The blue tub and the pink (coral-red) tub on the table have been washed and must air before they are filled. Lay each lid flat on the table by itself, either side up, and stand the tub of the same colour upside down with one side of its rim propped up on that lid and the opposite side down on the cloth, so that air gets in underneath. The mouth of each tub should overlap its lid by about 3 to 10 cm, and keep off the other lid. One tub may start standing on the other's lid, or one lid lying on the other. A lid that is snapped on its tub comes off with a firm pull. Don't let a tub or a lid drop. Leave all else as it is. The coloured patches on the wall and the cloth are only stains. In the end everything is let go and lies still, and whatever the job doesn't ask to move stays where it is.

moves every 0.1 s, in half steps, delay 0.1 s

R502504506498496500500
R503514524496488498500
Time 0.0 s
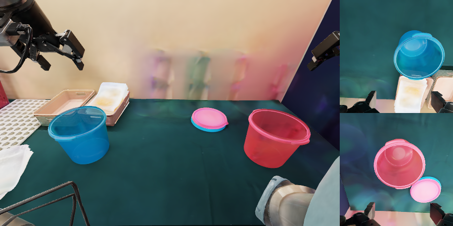C534 R611530359501588547400502498088 L427530358499588548400501497088

R503532552490474493500
R499556588484456491500
R491588624479438487500
R471624659473422482500
R446664685469406478500
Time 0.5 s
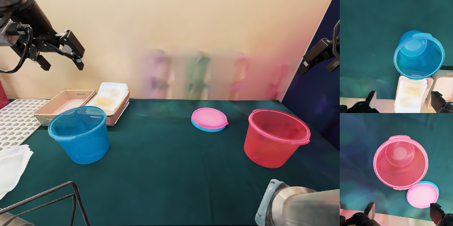C534 R611536368496591541402504482088 L427530358499588548400501497088

R448638649475424483500
R419668660473416480500
R387700662473410478500
R401664627479428483500
R369700629477418481500
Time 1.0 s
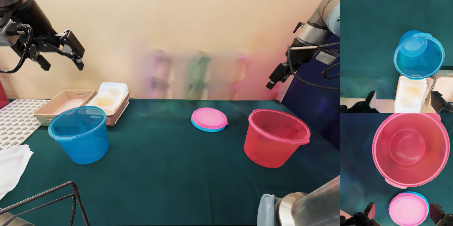C534 R602559392491597524419508441088 L427530358499588548400501497088

R397650590483440487500
R367686591481430485500
R343714584479422483500
R368676563483436485500
R353694554483432485500
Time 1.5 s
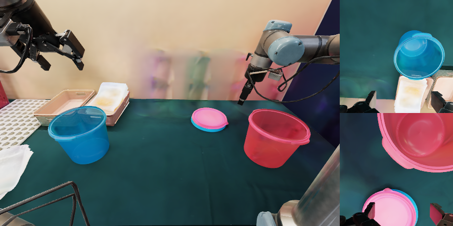C534 R584586408493599511447505415088 L427530358499588548400501497088

R354690538485436485500
R362680527485440485500
R385648516489452487500
R421602508492466492500
R452562503494480496500
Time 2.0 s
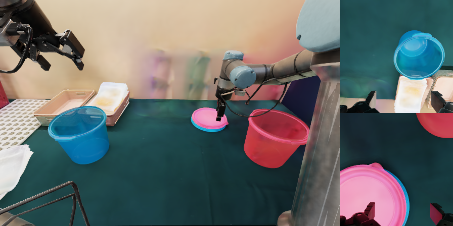C534 R564613414499600501477501403088 L427530358499588548400501497088

R476534501498490498500
R488516501
R494508502
R496504500
hold
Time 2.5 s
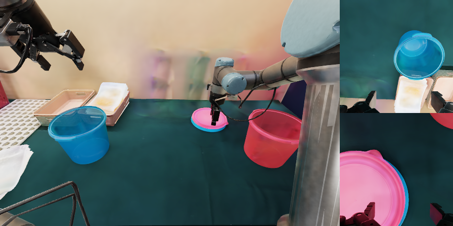C534 R559619414500600500483500401088 L427530358499588548400501497088

hold
hold
hold
R500508500500500500460
R500516500500500500460
R498522500500500500460
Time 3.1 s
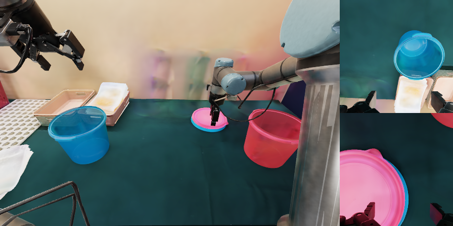C534 R559619414500600500483500401088 L427530358499588548400501497088

R496528498
R496530498500500500460
R496532498500500500472
R496532498500500500487
R498532500500500500489
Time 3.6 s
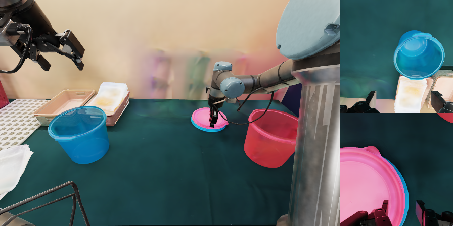C534 R558623414500600500483500401047 L427530358499588548400501497088

R498528500500500500491
R500524500
R500518500
R500510500
R500506500500500500464
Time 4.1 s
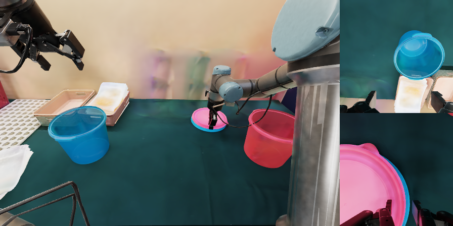C534 R558627413500600500483500401037 L427530358499588548400501497088

R500502500500500500464
R500502500500500500464
hold
R500500500500500500471
R500500500500500500485
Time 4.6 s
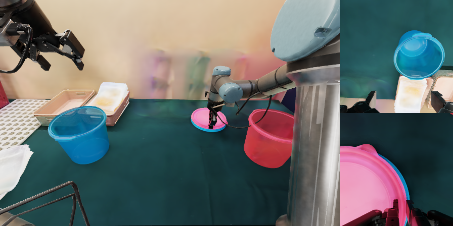C534 R558628413500600500483500401016 L427530358499588548400501497088

R500500500500500500485
R500500500500500500485
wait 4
R500492500
R500484500
R500452500
R500420500
R500424504
R500440502
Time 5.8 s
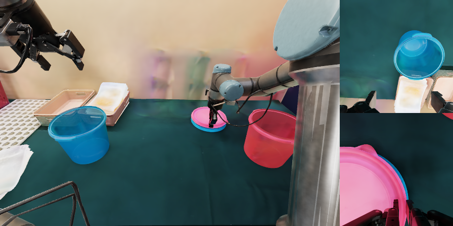C534 R558624413500600499483499401016 L427530358499588548400501497088

R500462502
R500478502
R500486502
R500490502
R500492502
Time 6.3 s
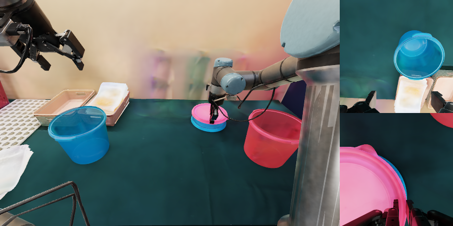C534 R558619413500600500483500401016 L427530358499588548400501497088

R500496502
hold
hold
R489500483
R461502438
R427502372
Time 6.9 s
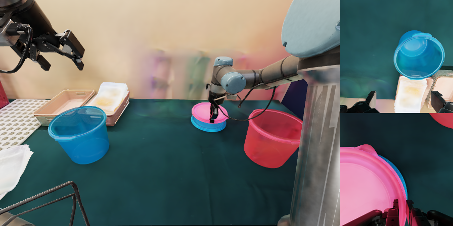C534 R558618413500600500484500401016 L427530358499588548400501497088

R395508296
R410508319
R404514270
R410524239
R432522284
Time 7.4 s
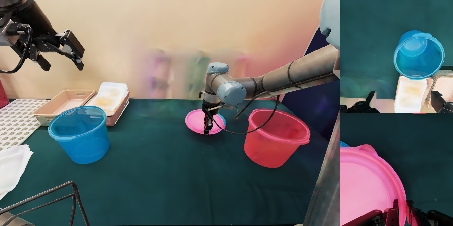C534 R545618388500600500484500401016 L427530358499588548400501497088

R441528266
R458530279
R470528310
R481522363
R491516413
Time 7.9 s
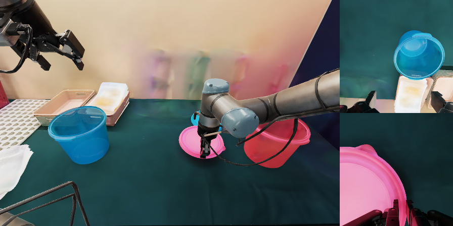C534 R536622355500600500484500401016 L427530358499588548400501497088

R497510452
R499506476
R501504488
R500504494
hold
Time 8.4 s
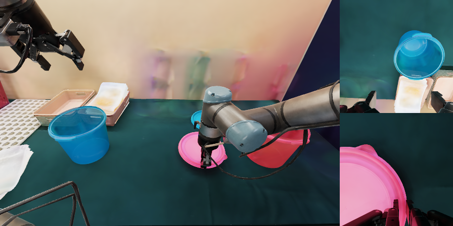C534 R535623347500600500484500401016 L427530358499588548400501497088

hold
hold
R500500504
hold
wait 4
R500506500
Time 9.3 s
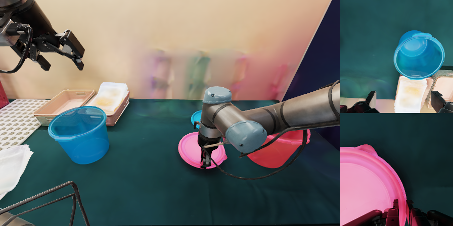C534 R535623347500600500483500401016 L427530358499588548400501497088

R500510498
R500516498
R500518498
R500518498
R500518498
R500516498
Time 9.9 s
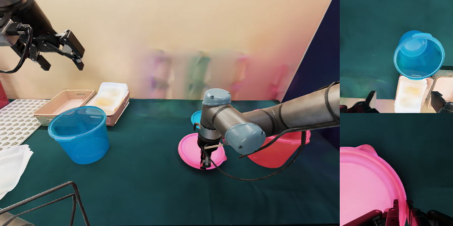C534 R535625347500600500483500401016 L427530358499588548400501497088

R500516498
R500512498
R500512498
R500510498
R500510498
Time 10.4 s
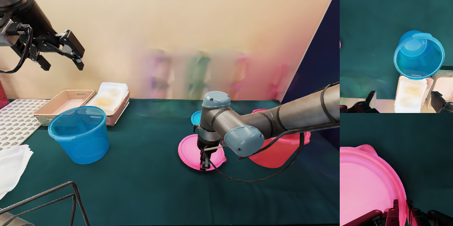C534 R535627347500600500483500401016 L427530358499588548400501497088

R500510498
R500510498
R500510498
R500510498
R500510498
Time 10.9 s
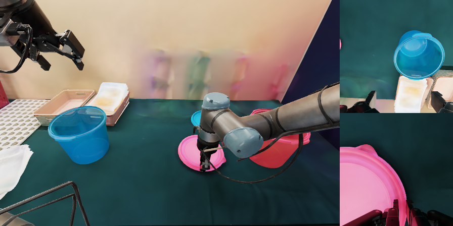C534 R535628347500600500483500401016 L427530358499588548400501497088

R500510496
R500508496
R500508496
R500508498
R500510498
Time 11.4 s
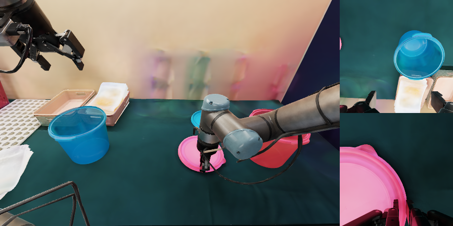C534 R535630347500600500483500401016 L427530358499588548400501497088

R500508498
R500506498
R500504498
hold
hold
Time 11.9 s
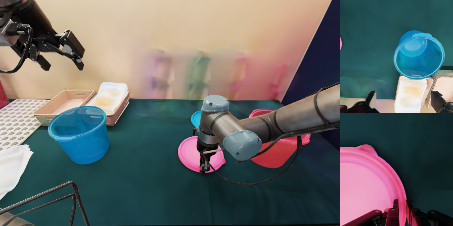C534 R535630347500600500483500401016 L427530358499588548400501497088

R500500498500500500521
R500500498500500500521
R500498498500500500521
R500498500500500500521
R500498500500500500521
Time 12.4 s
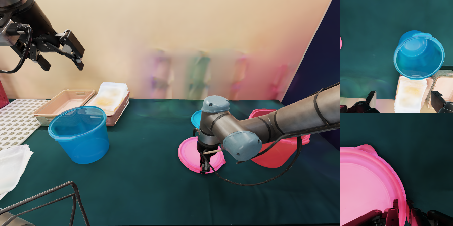C534 R535631347500600500483500401024 L427530358499588548400501497088

R500496500
R500478500
R500460500
R500436502
R500418502
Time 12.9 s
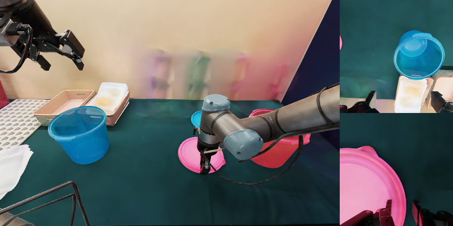C534 R535629347500600500483500401037 L427530358499588548400501497088

R500432502
R500452502
R500472502
R500486502
R500492502
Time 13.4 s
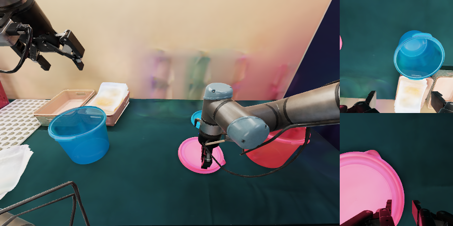C534 R535620347500600500483500401037 L427530358499588548400501497088

R500496502
hold
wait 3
R504502500498498498500
R514502503494494492500
R532502506489484481500
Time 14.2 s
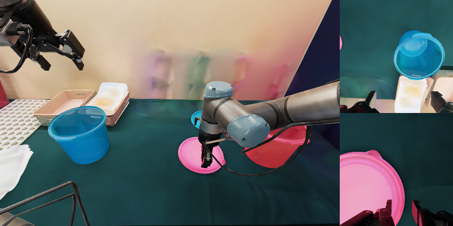C534 R535619347500600500484500401037 L427530358499588548400501497088

R551502511482472471500
R573496514474460461500
R591486519465446450500
R609474524455436443500
R621456531445424437500
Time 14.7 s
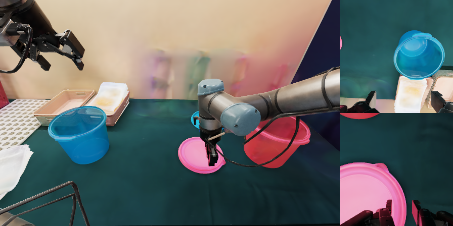C534 R544619349517598491498491400037 L427530358499588548400501497088

R626438539435416434500
R628418549426410434500
R623402559417406435500
R612388570411406439500
R600380582407408441500
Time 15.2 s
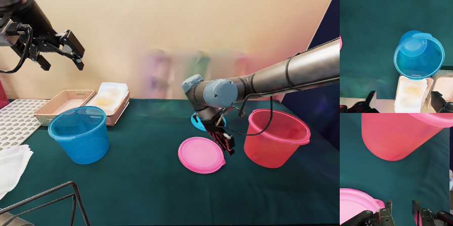C534 R562609355555580477530455416037 L427530358499588548400501497088

R585376593405412447500
R569380598407418451500
R553390599412428457500
R539404592422438464500
R526422580436450470500
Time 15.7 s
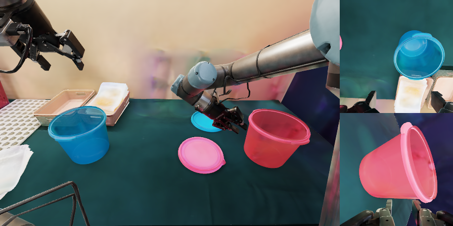C534 R575591368584549477540415465037 L427530358499588548400501497088

R517444561453464479500
R510466541469476486500
R505482524482486491500
R501492512490492495500
R500498506494496498500
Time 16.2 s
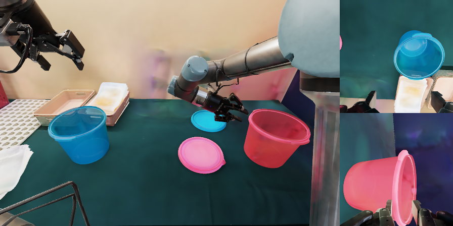C534 R578583377592535484534406492037 L427530358499588548400501497088

hold
hold
hold
hold
hold
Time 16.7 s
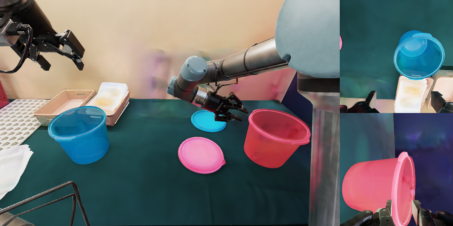C534 R578583377593534484533406495037 L427530358499588548400501497088

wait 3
R510504499502500500506
R520510497502500500506
R530516496502500500506
R538518494500500500506
R540520494
R542522494
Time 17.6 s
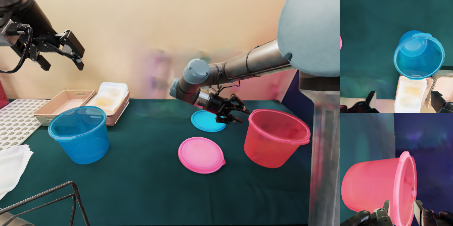C534 R581585377593534484533406495043 L427530358499588548400501497088

R540518494
R536516496
R532512496
R530510496
R524506495
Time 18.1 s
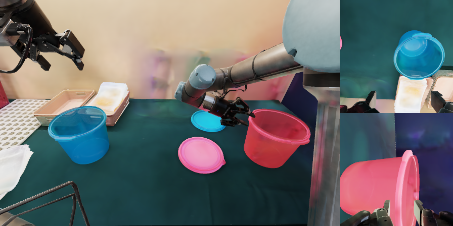C534 R586588376593534484533406495043 L427530358499588548400501497088

R516502497
R510500499502500500460
R506498498502500500460
R504498500502500500460
hold
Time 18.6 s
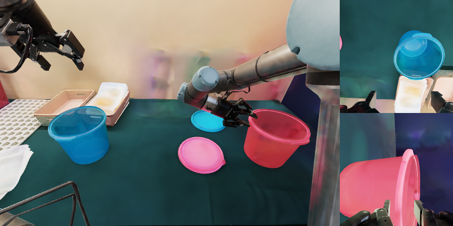C534 R588588376593534484533406495039 L427530358499588548400501497088

R502498500500500500465
R502498500500500500479
R500500500500500500479
R500500500500500500479
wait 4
R500490500
R500480500
R500434500
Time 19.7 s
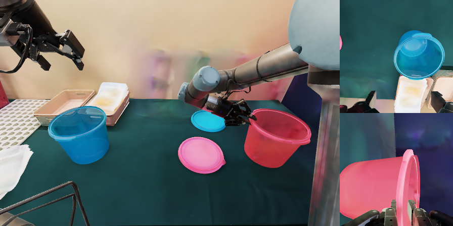C534 R589588376593534485533406494022 L427530358499588548400501497088

R500390500
R500400500
R500422500
R500452500
R500476500
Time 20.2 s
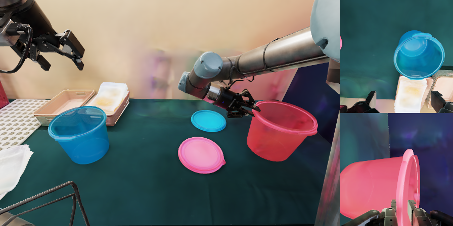C534 R589577376593534484533406494022 L427530358499588548400501497088

R500488500
R500494500
hold
hold
R498504500
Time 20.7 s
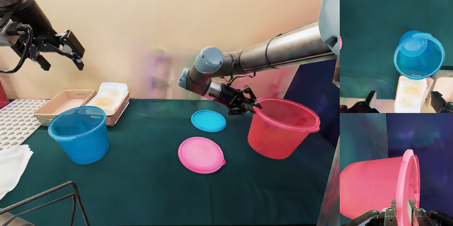C534 R589574376593534485533406494022 L427530358499588548400501497088

R498504500
R492494498485498509490
R484482493473496519490
R478472491464494530490
R477464489460492538490
R477462489461488546490
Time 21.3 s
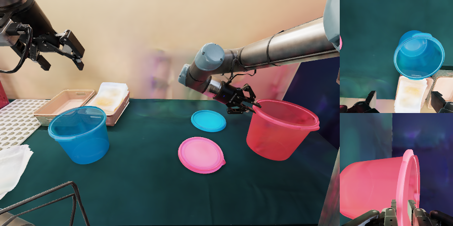C534 R587572375591538482539408503022 L427530358499588548400501497088

R477462489463486550490
R475464489465484554490
R475466489467482556490
R473472488467480556490
R473476488469476554490
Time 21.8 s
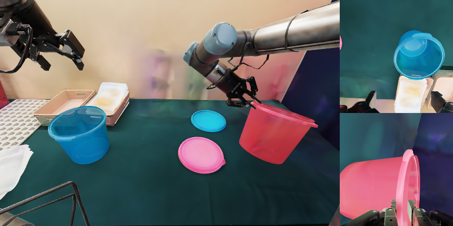C534 R584567373580557479560424523022 L427530358499588548400501497088

R471482488469474552490
R469486488469470550490
R469492486469468550490
R467498486469466548490
R467504486469464546490
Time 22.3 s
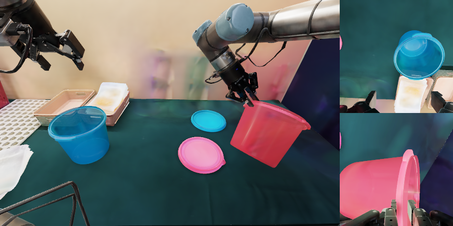C534 R579565372565573478574448543022 L427530358499588548400501497088

R467508484469462546490
R465514484470458544490
R465518482470456542490
R463520482470454538490
R463524482468452536490
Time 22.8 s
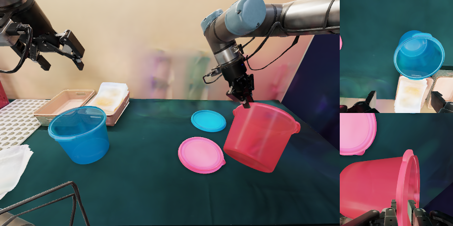C534 R574566369551583477572474564022 L427530358499588548400501497088

R463524482468452532490
R463526480466450530490
R461526480465450526490
R461526480463450524490
R461528478459452522490
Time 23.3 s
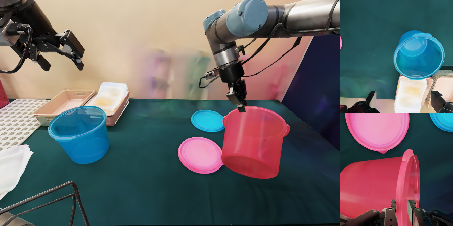C534 R569569367543587474556497583022 L427530358499588548400501497088

R461528480457452518490
R461526480453454515490
R463524480451454513490
R463524480449456513490
R465524480447458511490
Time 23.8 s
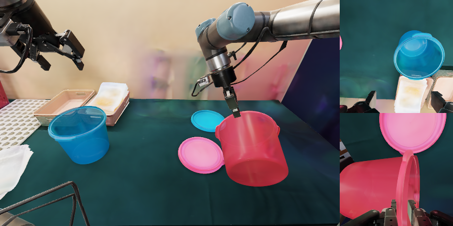C534 R563573364542584465533521592022 L427530358499588548400501497088

R465524480445462511490
R467524480443464509490
R467526480441468509490
R469526482439470509490
R471530482439474509490
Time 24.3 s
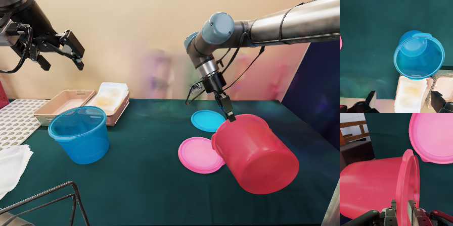C534 R558577361546574452513548587022 L427530358499588548400501497088

R473534484439478509490
R479528487452484505490
R481532487454486505490
R481534489454488503490
R483532489458490504490
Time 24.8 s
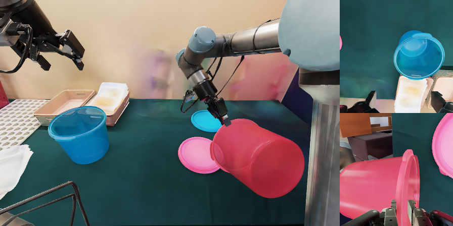C534 R554581359549561438502571571022 L427530358499588548400501497088

R483536489458492504490
R484536491458494504490
R484538491460494504490
R488532493466496504490
R488530493470496504490
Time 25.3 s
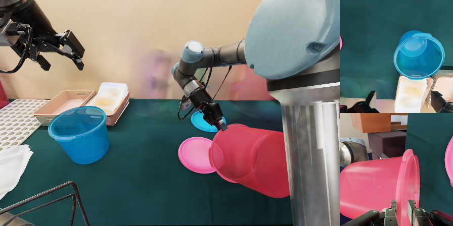C534 R552587357551547428498584554022 L427530358499588548400501497088

R490528493472498504490
R490528493474498507490
R490526493476498507490
R490526493478498505490
R490524493480498505490
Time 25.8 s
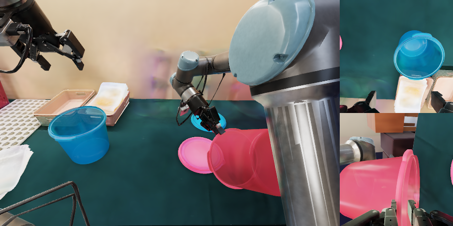C534 R550591357551538423495591541022 L427530358499588548400501497088

R492522496482500505490
R492520496484500505490
R494518496486500505490
R494516496488500505490
R496514496490500505490
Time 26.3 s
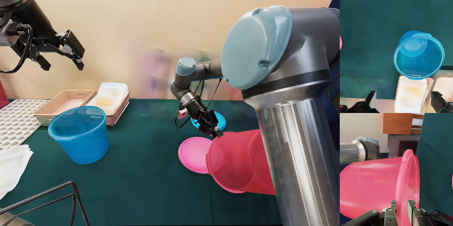C534 R549594356551532420492594533022 L427530358499588548400501497088

R496512498492500506490
R496512498492500504490
R496510498492500504490
R496510498492500504490
R496510498492500504490
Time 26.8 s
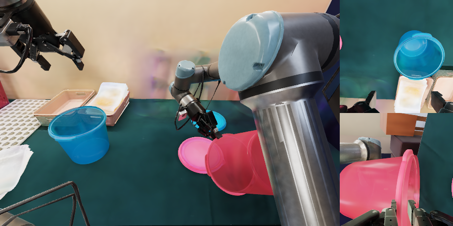C534 R548596356550530419490595529022 L427530358499588548400501497088

R496508498494500504490
R498508498494500504490
R498508498494500502490
R498508498494500502490
R498508498494500502490
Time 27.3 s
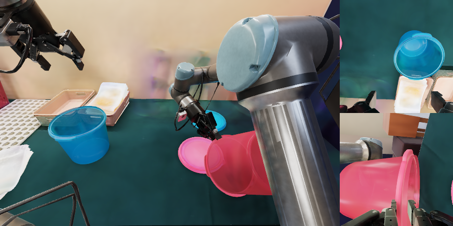C534 R548597355549529418488596526022 L427530358499588548400501497088

R496508498494500502490
R496508498494500504490
R496508498494500504490
R498506498
R498504498
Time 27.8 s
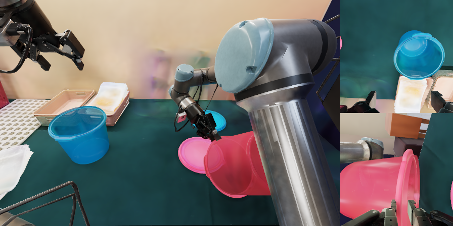C534 R547598355549527417487596524022 L427530358499588548400501497088

hold
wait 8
R500508500
R498516502
R496524502
R496530502
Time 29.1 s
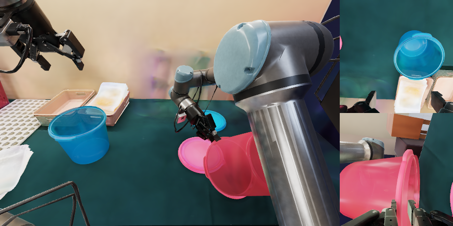C534 R547599355549526417486597522022 L427530358499588548400501497088

R496534502
R498534500
R496536506
R493538512
R493530512
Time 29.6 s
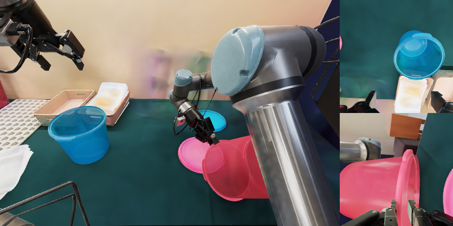C534 R547603355549526417486597522022 L427530358499588548400501497088

R491534516
R489536517
R489534515
R489536517
R489538517
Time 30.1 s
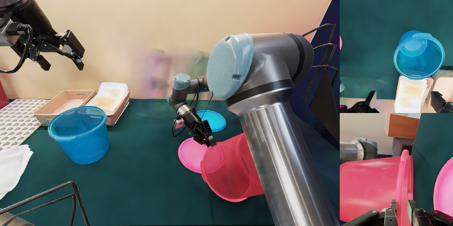C534 R545608357549526417486597522022 L427530358499588548400501497088

R491534516
R491534516
R493534514
R493532512
R495526510
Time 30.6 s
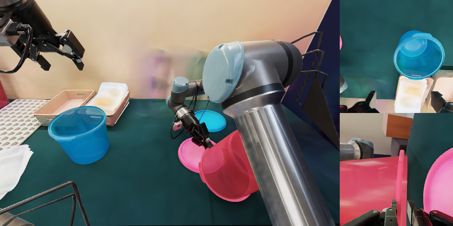C534 R544613360549526417486597522021 L427530358499588548400501497088

R495524510
R496522508
R496520508
R496518506500502500514
R496518506500502500508
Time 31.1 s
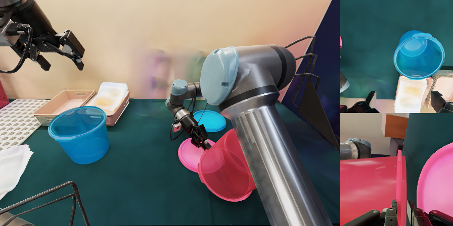C534 R543617361549526417486597522020 L427530358499588548400501497088

R498518506504502500508
R498518506506500502508
R498516506510500505509
R500516504510500505500
R500512504510500505500
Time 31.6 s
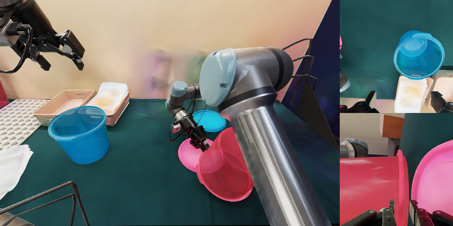C534 R543619362548528417486596524028 L427530358499588548400501497088

R500510504510500505500
R498508504510500505500
R498508502510500507500
R498508502510500507500
R500506502508500504500
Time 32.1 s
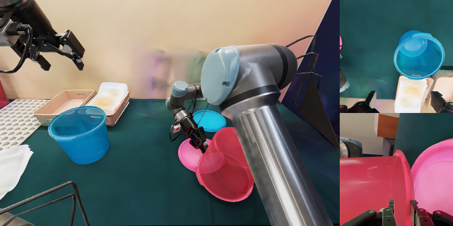C534 R542621362548533418483594528029 L427530358499588548400501497088

R500506502508500504500
R500504502510500505500
R500506502510500505500
R500506504510500507500
R500504502510500505500
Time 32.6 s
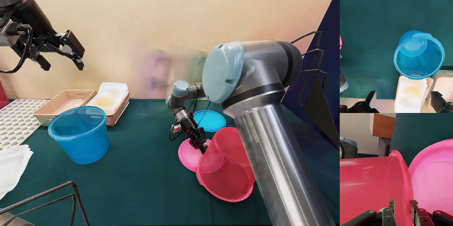C534 R542622362547537420481593532029 L427530358499588548400501497088

R500504504510500507500
R500504502510500507500
R500506504512500507500
R500506502512500507500
R500504502508502504500
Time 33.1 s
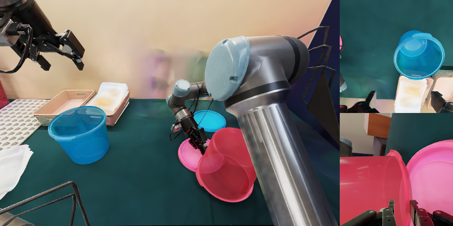C534 R542624363546542422478591536029 L427530358499588548400501497088

R500502502506502502500
hold
hold
R493488514
R487480525
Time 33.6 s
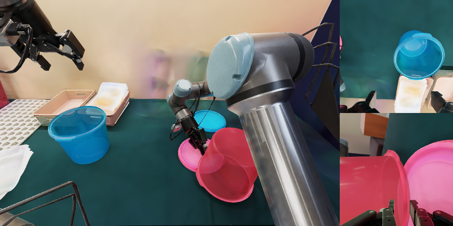C534 R542624363545545423477589539029 L427530358499588548400501497088

R484454531
R482432533
R471412549500498500540
R460396566500498500540
R451386583500498500540
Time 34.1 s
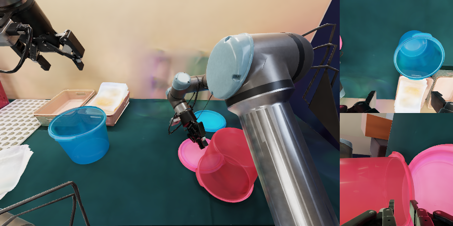C534 R539616368545546423477589540029 L427530358499588548400501497088

R445382593498500500540
R456410574498500500540
R469438548498500500537
R482466527500500500521
R491484512500500500520
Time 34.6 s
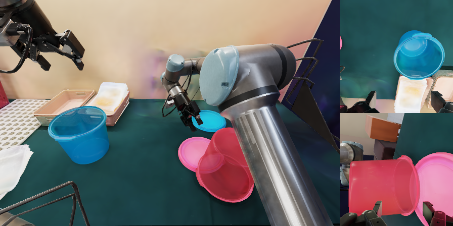C534 R533602379545546423477589540070 L427530358499588548400501497088

R496494506500500500517
R498498502500500500508
hold
hold
hold
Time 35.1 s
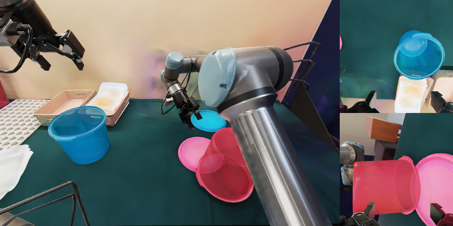C534 R532600380545546423477589540088 L427530358499588548400501497088

hold
R494504498500502500500
R476508495504510500500
R446514491508522498500
R413520487514538499500
R373524487518554499500
R336526489520568499500
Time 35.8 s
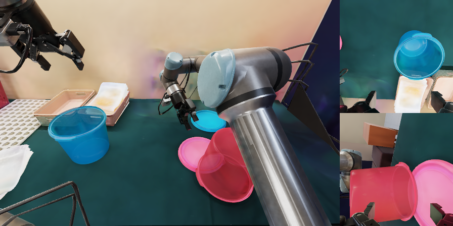C534 R527601379539548421481588544088 L427530358499588548400501497088

R304524497520582501500
R275516506518592503500
R253506518514600505500
R238490534506604506500
R296486531502582506500
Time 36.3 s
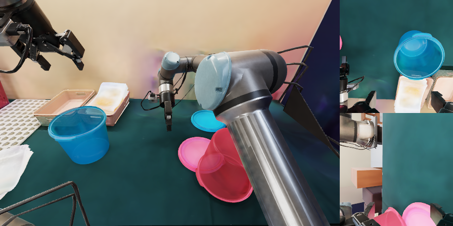C534 R497605379503556417502583556088 L427530358499588548400501497088

R295470541496582508500
R295454551491580512500
R286436560485584515500
R284420568479584519500
R296408573475580521500
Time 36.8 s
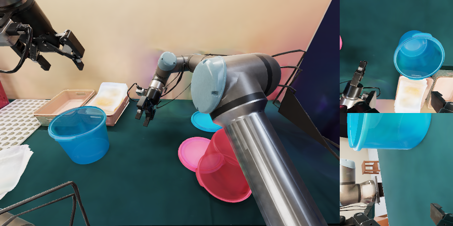C534 R464600385464554424523584549088 L427530358499588548400501497088

R320404570473572521500
R348406566473560521500
R381416554477548519500
R416436541483534515500
R448456527489522509500
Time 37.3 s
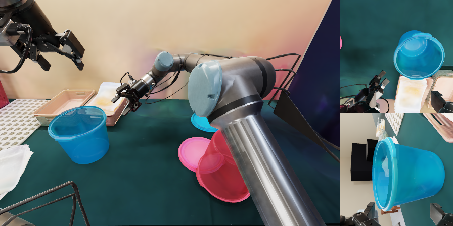C534 R439587395434539436528592528088 L427530358499588548400501497088

R471474516494512506500
R485486509496506502500
R494492504
R496496502
hold
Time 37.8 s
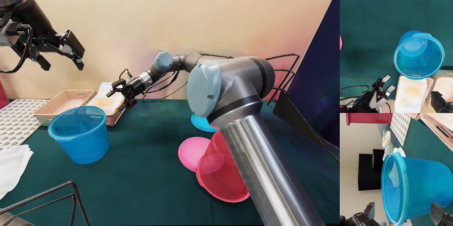C534 R434583397429535439527594522088 L427530358499588548400501497088

hold
hold
hold
R492506494500500500460
R483512489500500500460
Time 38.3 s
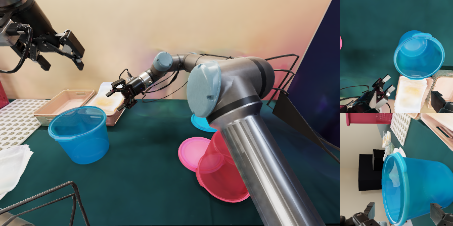C534 R433583397428535439527594522088 L427530358499588548400501497088

R475516483502500500460
R469520478
R467522476500500500461
R465520476500500502477
R467516476500500502493
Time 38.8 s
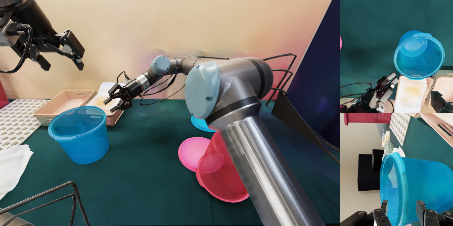C534 R430586395429535439527594522049 L427530358499588548400501497088

R471512478500500502494
R475512481
R477512481
R483508485
R489504489
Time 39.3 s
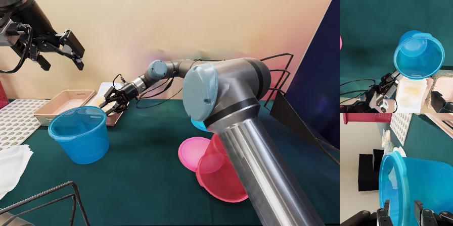C534 R425588392428534439526594522043 L427530358499588548400501497088

R494502494502500500460
R498498496502500500460
R500498498502500500460
R500496498
R500496500500500500465
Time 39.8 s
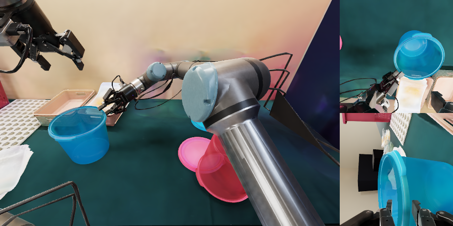C534 R424589391428534439526594522029 L427530358499588548400501497088

R500496500500500500478
R500496500500500500478
R500498500500500500478
hold
hold
hold
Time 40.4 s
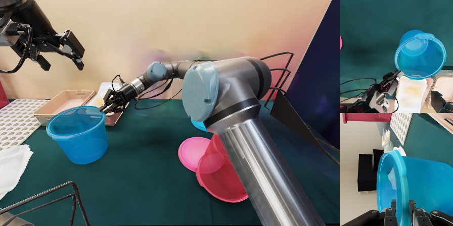C534 R424588391428534439526594522022 L427530358499588548400501497088

hold
R500490500
R500482500
R500436500
R500392500
R500400500
R500422500
R500454500
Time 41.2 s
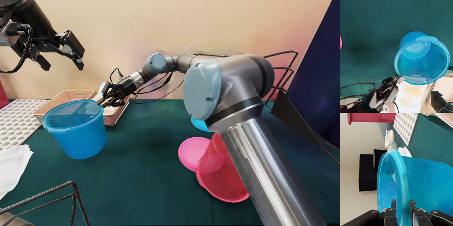C534 R424579391428534439526594522022 L427530358499588548400501497088

R500476500
R500490500
R500494500
hold
hold
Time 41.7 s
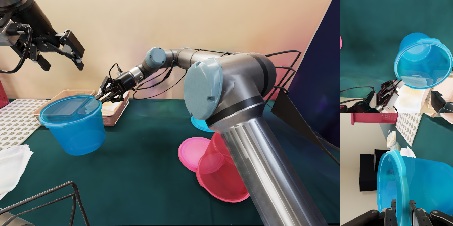C534 R424574391428534439526594522022 L427530358499588548400501497088

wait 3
R512498505496504494490
R522494507491508487490
R531490512487512481490
R535486514485514477490
R539484516487516473490
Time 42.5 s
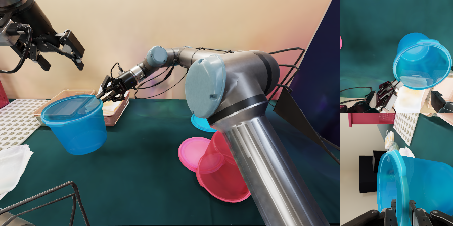C534 R426573391428536440531593519022 L427530358499588548400501497088

R541484518488518471490
R543484518488518469490
R537486516489516473490
R537486516492518469490
R539486516494518468490
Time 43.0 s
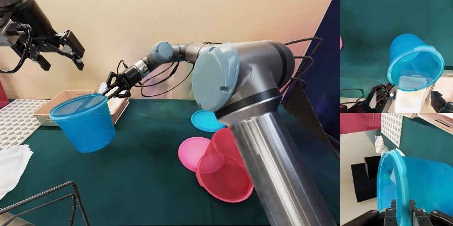C534 R432571394429542444545589510022 L427530358499588548400501497088

R539484516496520464490
R541484518496522462490
R543484518496524462490
R543486518496524462490
R545486520494526464490
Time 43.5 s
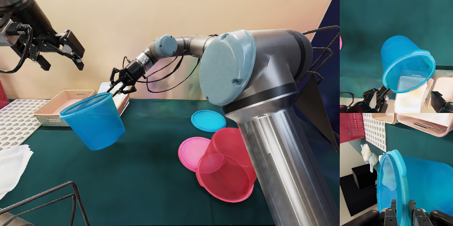C534 R437568396432554450561579502022 L427530358499588548400501497088

R545488520492526464490
R547488521492528466490
R537490516493522474490
R537492516493524474490
R537494516493524476490
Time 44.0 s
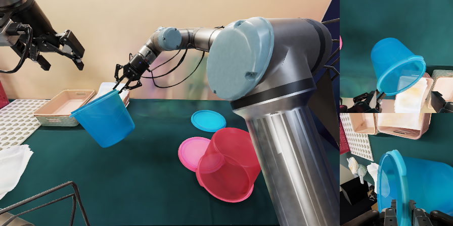C534 R444566398437564456574567491022 L427530358499588548400501497088

R541494518491528473490
R533496514493522478490
R535496516491524477490
R537498516491526477490
R541498518491528475490
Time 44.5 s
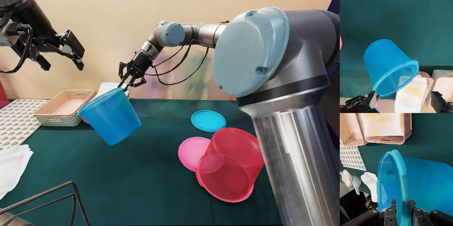C534 R449565400440570461580557479022 L427530358499588548400501497088

R535500514493524480490
R537500514491524479490
R539502516491526477490
R543502518489530477490
R535504514493524482490
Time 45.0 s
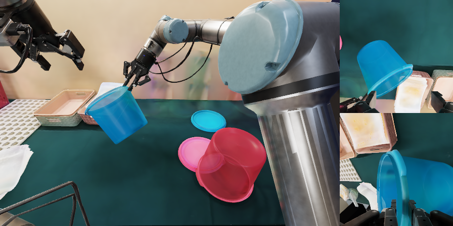C534 R454565403444575466582546466022 L427530358499588548400501497088

R535504516491526481490
R537506516491528481490
R541506518489532479490
R535506514491526483490
R537506514491528481490
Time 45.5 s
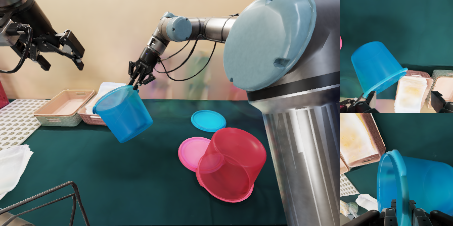C534 R460565405447579470580536453022 L427530358499588548400501497088

R539506516491528481490
R541508516491532481490
R535508514491526485490
R537508516491528485490
R539510516491530485490
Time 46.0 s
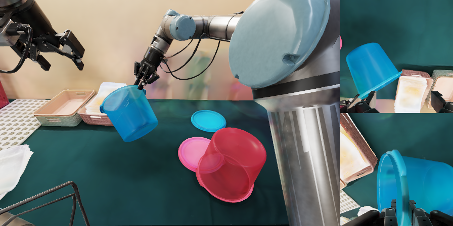C534 R465566407450583474575526440022 L427530358499588548400501497088

R543510518489532483490
R537508516491528487490
R537510516491530487490
R539510516489532487490
R541512516489534487490
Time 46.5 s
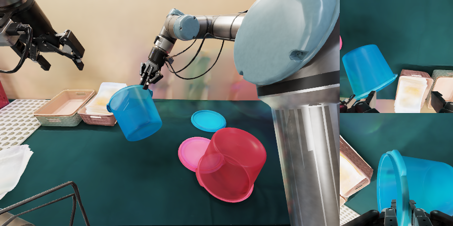C534 R471567409452585477567518428022 L427530358499588548400501497088

R537510514489530489490
R539510514489530489490
R539510516489532489490
R543512516487534489490
R537510514488530491490
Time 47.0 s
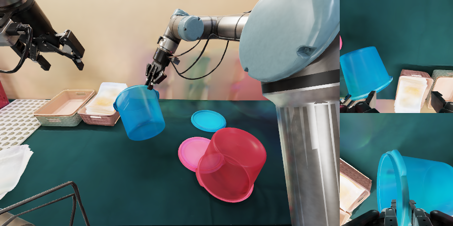C534 R476568411454586480555510417022 L427530358499588548400501497088

R537510516488530491490
R539510516488532493490
R541512518486534493490
R537510514488530495490
R539512516486530495490
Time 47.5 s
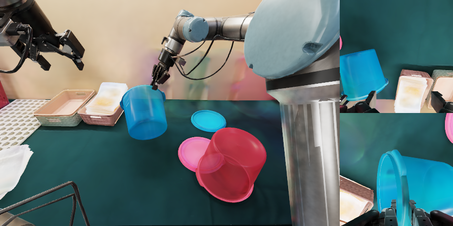C534 R482569413454587482541502409022 L427530358499588548400501497088

R539512516486532495490
R543512516484534495490
R537510514486530497490
R537510514486530497490
R539510516486532499490
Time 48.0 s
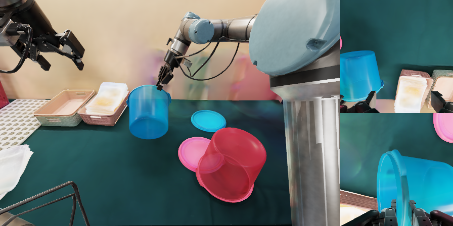C534 R487571416454587483525495403022 L427530358499588548400501497088

R541510516484534499490
R535510514486530499490
R537510514484530501490
R537510516484532501490
R541510516482534501490
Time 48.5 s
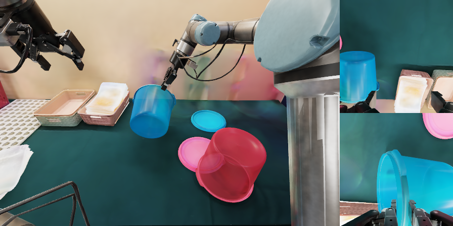C534 R493572418451586484510487401022 L427530358499588548400501497088

R535508514484530501490
R537510514484530503490
R537510516484530503490
R541510516482532505490
R535510514484528505490
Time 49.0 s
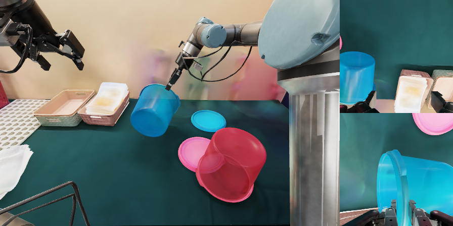C534 R498573420448584485494479402022 L427530358499588548400501497088

R535510514482530505490
R537510514482530507490
R539510516480532507490
R533508514484526507490
R535508514482528507490
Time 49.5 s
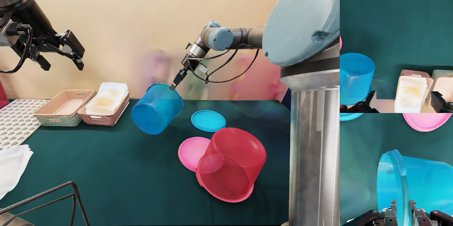C534 R504574422443581486480470407022 L427530358499588548400501497088

R537510514479528509490
R541510516477530509490
R533510514481526509490
R535510514479526509490
R535512514479528511490
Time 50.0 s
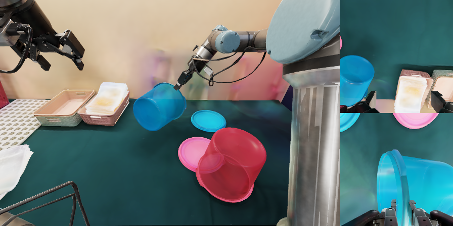C534 R509575424438577487469460414022 L427530358499588548400501497088

R539512516477530513490
R533512512481524511490
R533514514479524511490
R535514514479526513490
R537516516475528513490
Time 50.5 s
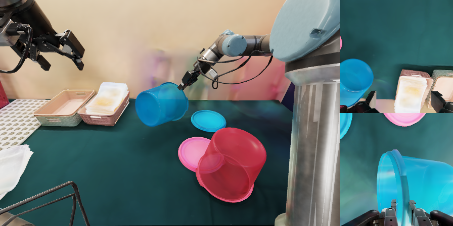C534 R514576426432572488460450423022 L427530358499588548400501497088

R531516512479522511490
R533518514477522513490
R535520514477524515490
R537522514475526517490
R531520512479522513490
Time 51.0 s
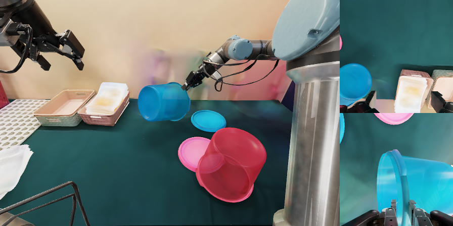C534 R519578429426567489455439435022 L427530358499588548400501497088

R533522512477520515490
R533522514475520517490
R535526514473522519490
R531522512477518517490
R531526512477518519490
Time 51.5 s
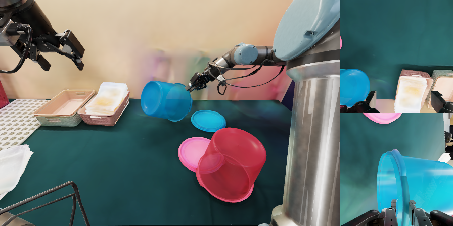C534 R524580431420559490454429447022 L427530358499588548400501497088

R531528512477518521490
R533530514475520523490
R529526512479516519490
R529528512477516521490
R529530512477516521490
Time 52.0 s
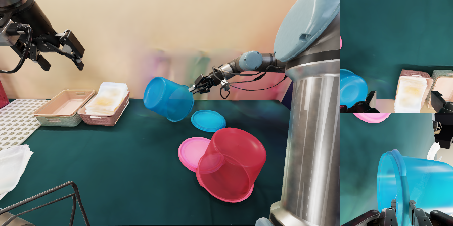C534 R528583432414550492457419460022 L427530358499588548400501497088

R531534512477516523490
R529532512479514521490
R529534512479514519490
R527534512479514517490
R527532512479512515490
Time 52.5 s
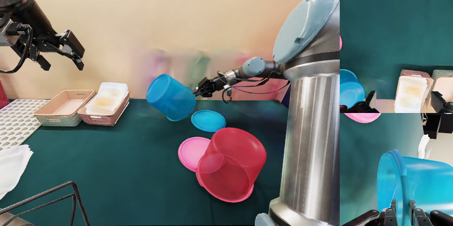C534 R532587434408539494464411473022 L427530358499588548400501497088

R526532509479512515490
R524528509481510513490
R522526509483510511490
R520524509485510509490
R520522509488508507490
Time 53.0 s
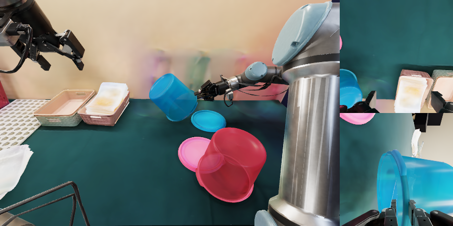C534 R536591435405532496469406484022 L427530358499588548400501497088

R518520507488508507490
R516520505488506505490
R514518505490506505490
R512518505490504503490
R512516505492504504490
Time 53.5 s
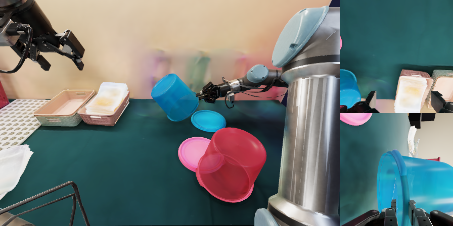C534 R538593436404529497471405490022 L427530358499588548400501497088

R512514505492504504490
R510514505492504504490
R510512505494504502490
R508512504494504502490
R508510504494502502490
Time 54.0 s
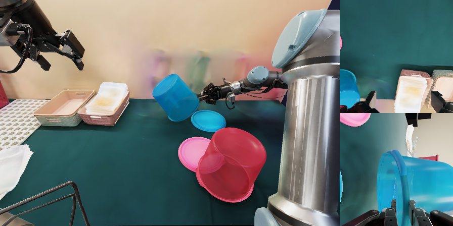C534 R540594437404528498472404494022 L427530358499588548400501497088

R508512502494502502490
R508512502494502502490
R508510502496502502490
R508510502496504502490
R508510502496504502490
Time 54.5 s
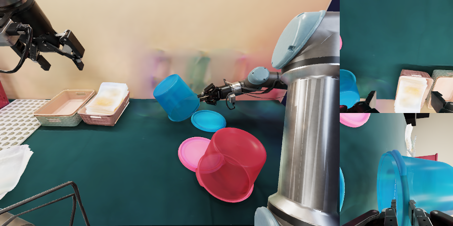C534 R541595437404527498473404496022 L427530358499588548400501497088

R508512502494504502490
R506512502494502504490
R506512502494502504490
R504510502
R504508502
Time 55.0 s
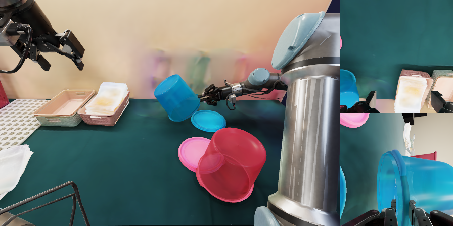C534 R541596438403526499474403499022 L427530358499588548400501497088

R504506502
R502506502
R502504502
hold
hold
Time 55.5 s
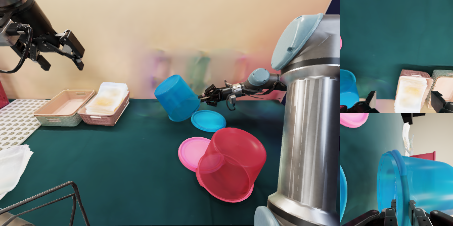C534 R542597438403525499475403500022 L427530358499588548400501497088

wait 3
R500506494
R501514490
R501522484
R501526480
R501530484
R501530488
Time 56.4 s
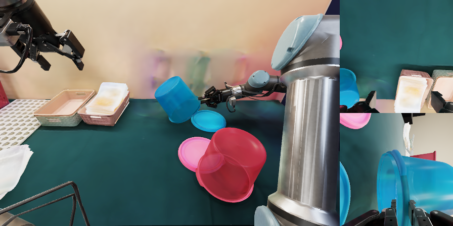C534 R542599437403525499475403500022 L427530358499588548400501497088

R508534492
R514538495
R516532497
R518534497
R520536497
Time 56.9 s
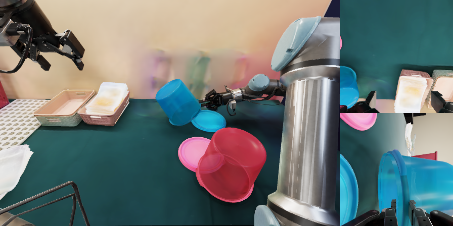C534 R543604436403525500475403500022 L427530358499588548400501497088

R520536497
R522540497
R522542497
R520540499
R518538499
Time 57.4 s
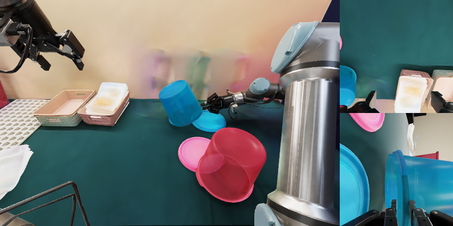C534 R546609436403525500475403500022 L427530358499588548400501497088

R516536499
R514534499
R512528499
R510526499
R510524499
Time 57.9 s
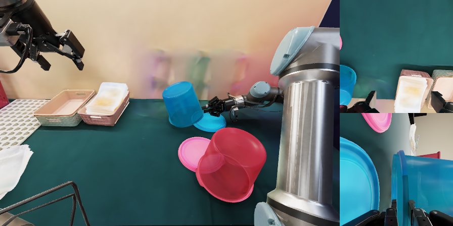C534 R549614436403525499475403500021 L427530358499588548400501497088

R508522498
R508520498500500498514
R506518498500500498508
R506518498500500496508
R504518498500500494508
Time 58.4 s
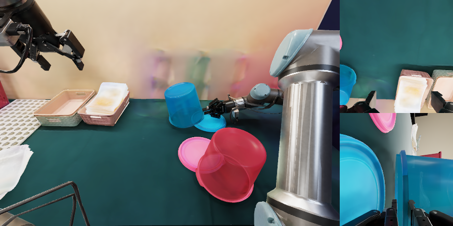C534 R550617436403525500475403500020 L427530358499588548400501497088

R504518498500500492508
R504516498501500490500
R504514498501500490500
R502512498501500488500
R502508498501500488500
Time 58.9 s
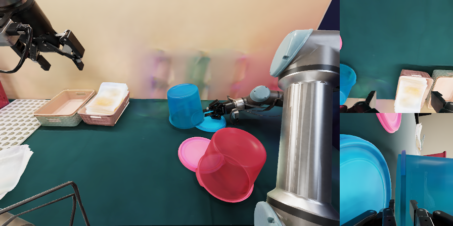C534 R551620436404529500471404500028 L427530358499588548400501497088

R502508498499500488500
R500508498499500490500
R500504498500500492500
R500504498500498492500
R500504498501498490500
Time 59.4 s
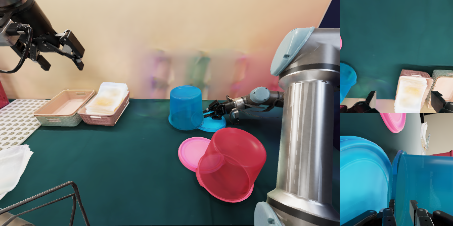C534 R551621436406534500466406500028 L427530358499588548400501497088

R500506498501498490500
R500506498501500488500
R500504498501500490500
R500504498501500490500
R500504498501500488500
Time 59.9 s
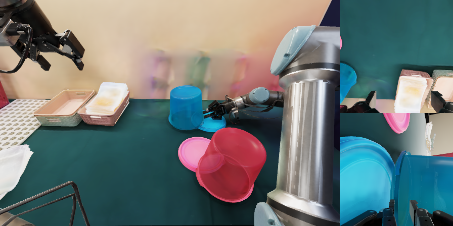C534 R552622436408539500461408500028 L427530358499588548400501497088

R500506498499500488500
R500506498499500488500
R500504498501500490500
R500500498500500494500
hold
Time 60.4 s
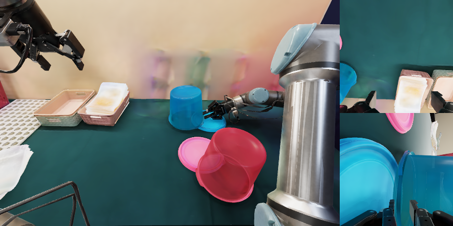C534 R552624436410544500456410500028 L427530358499588548400501497088

hold
R512488499
R526480499
R534454500
R540430502
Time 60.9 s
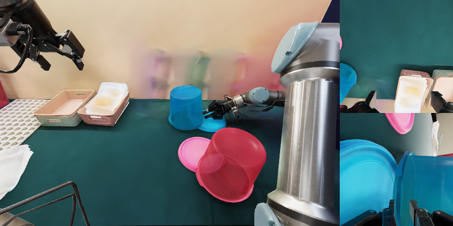C534 R553623435411545500455411500028 L427530358499588548400501497088

R560408501500500500540
R580392502500500500540
R598384501500500500540
R610378500500500500540
R588406501500500500540
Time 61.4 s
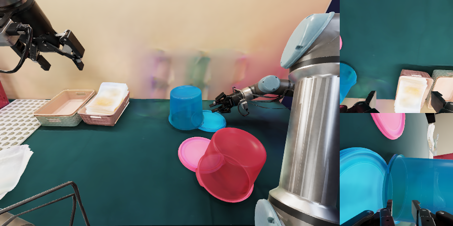C534 R562610436411545500455411500043 L427530358499588548400501497088

R562434499500500500537
R536460500500500500522
R518480499500500500520
R510488501502500500517
R504494500502500500508
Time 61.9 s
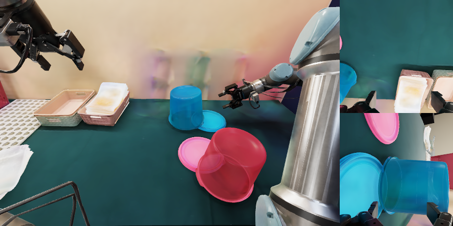C534 R571600436411545499455411500084 L427530358499588548400501497088

R502496500
hold
hold
hold
hold
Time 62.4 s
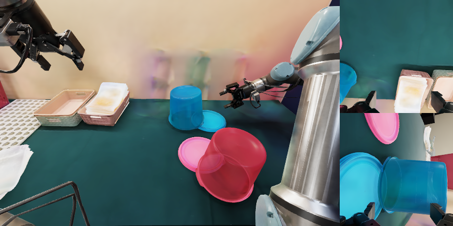C534 R572599436411545500455411499088 L427530358499588548400501497088

hold
hold
hold
hold
hold
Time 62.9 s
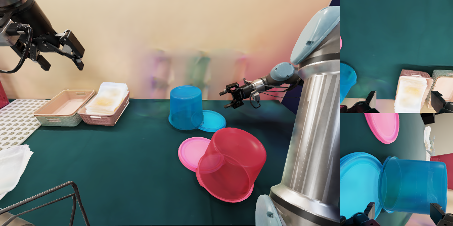C534 R572599436411545500455411499088 L427530358499588548400501497088

hold
hold
hold
hold
hold
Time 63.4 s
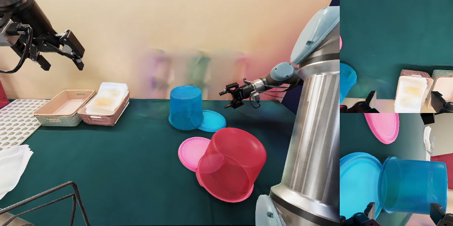C534 R572599436411545500455411500088 L427530358499588548400501497088

done
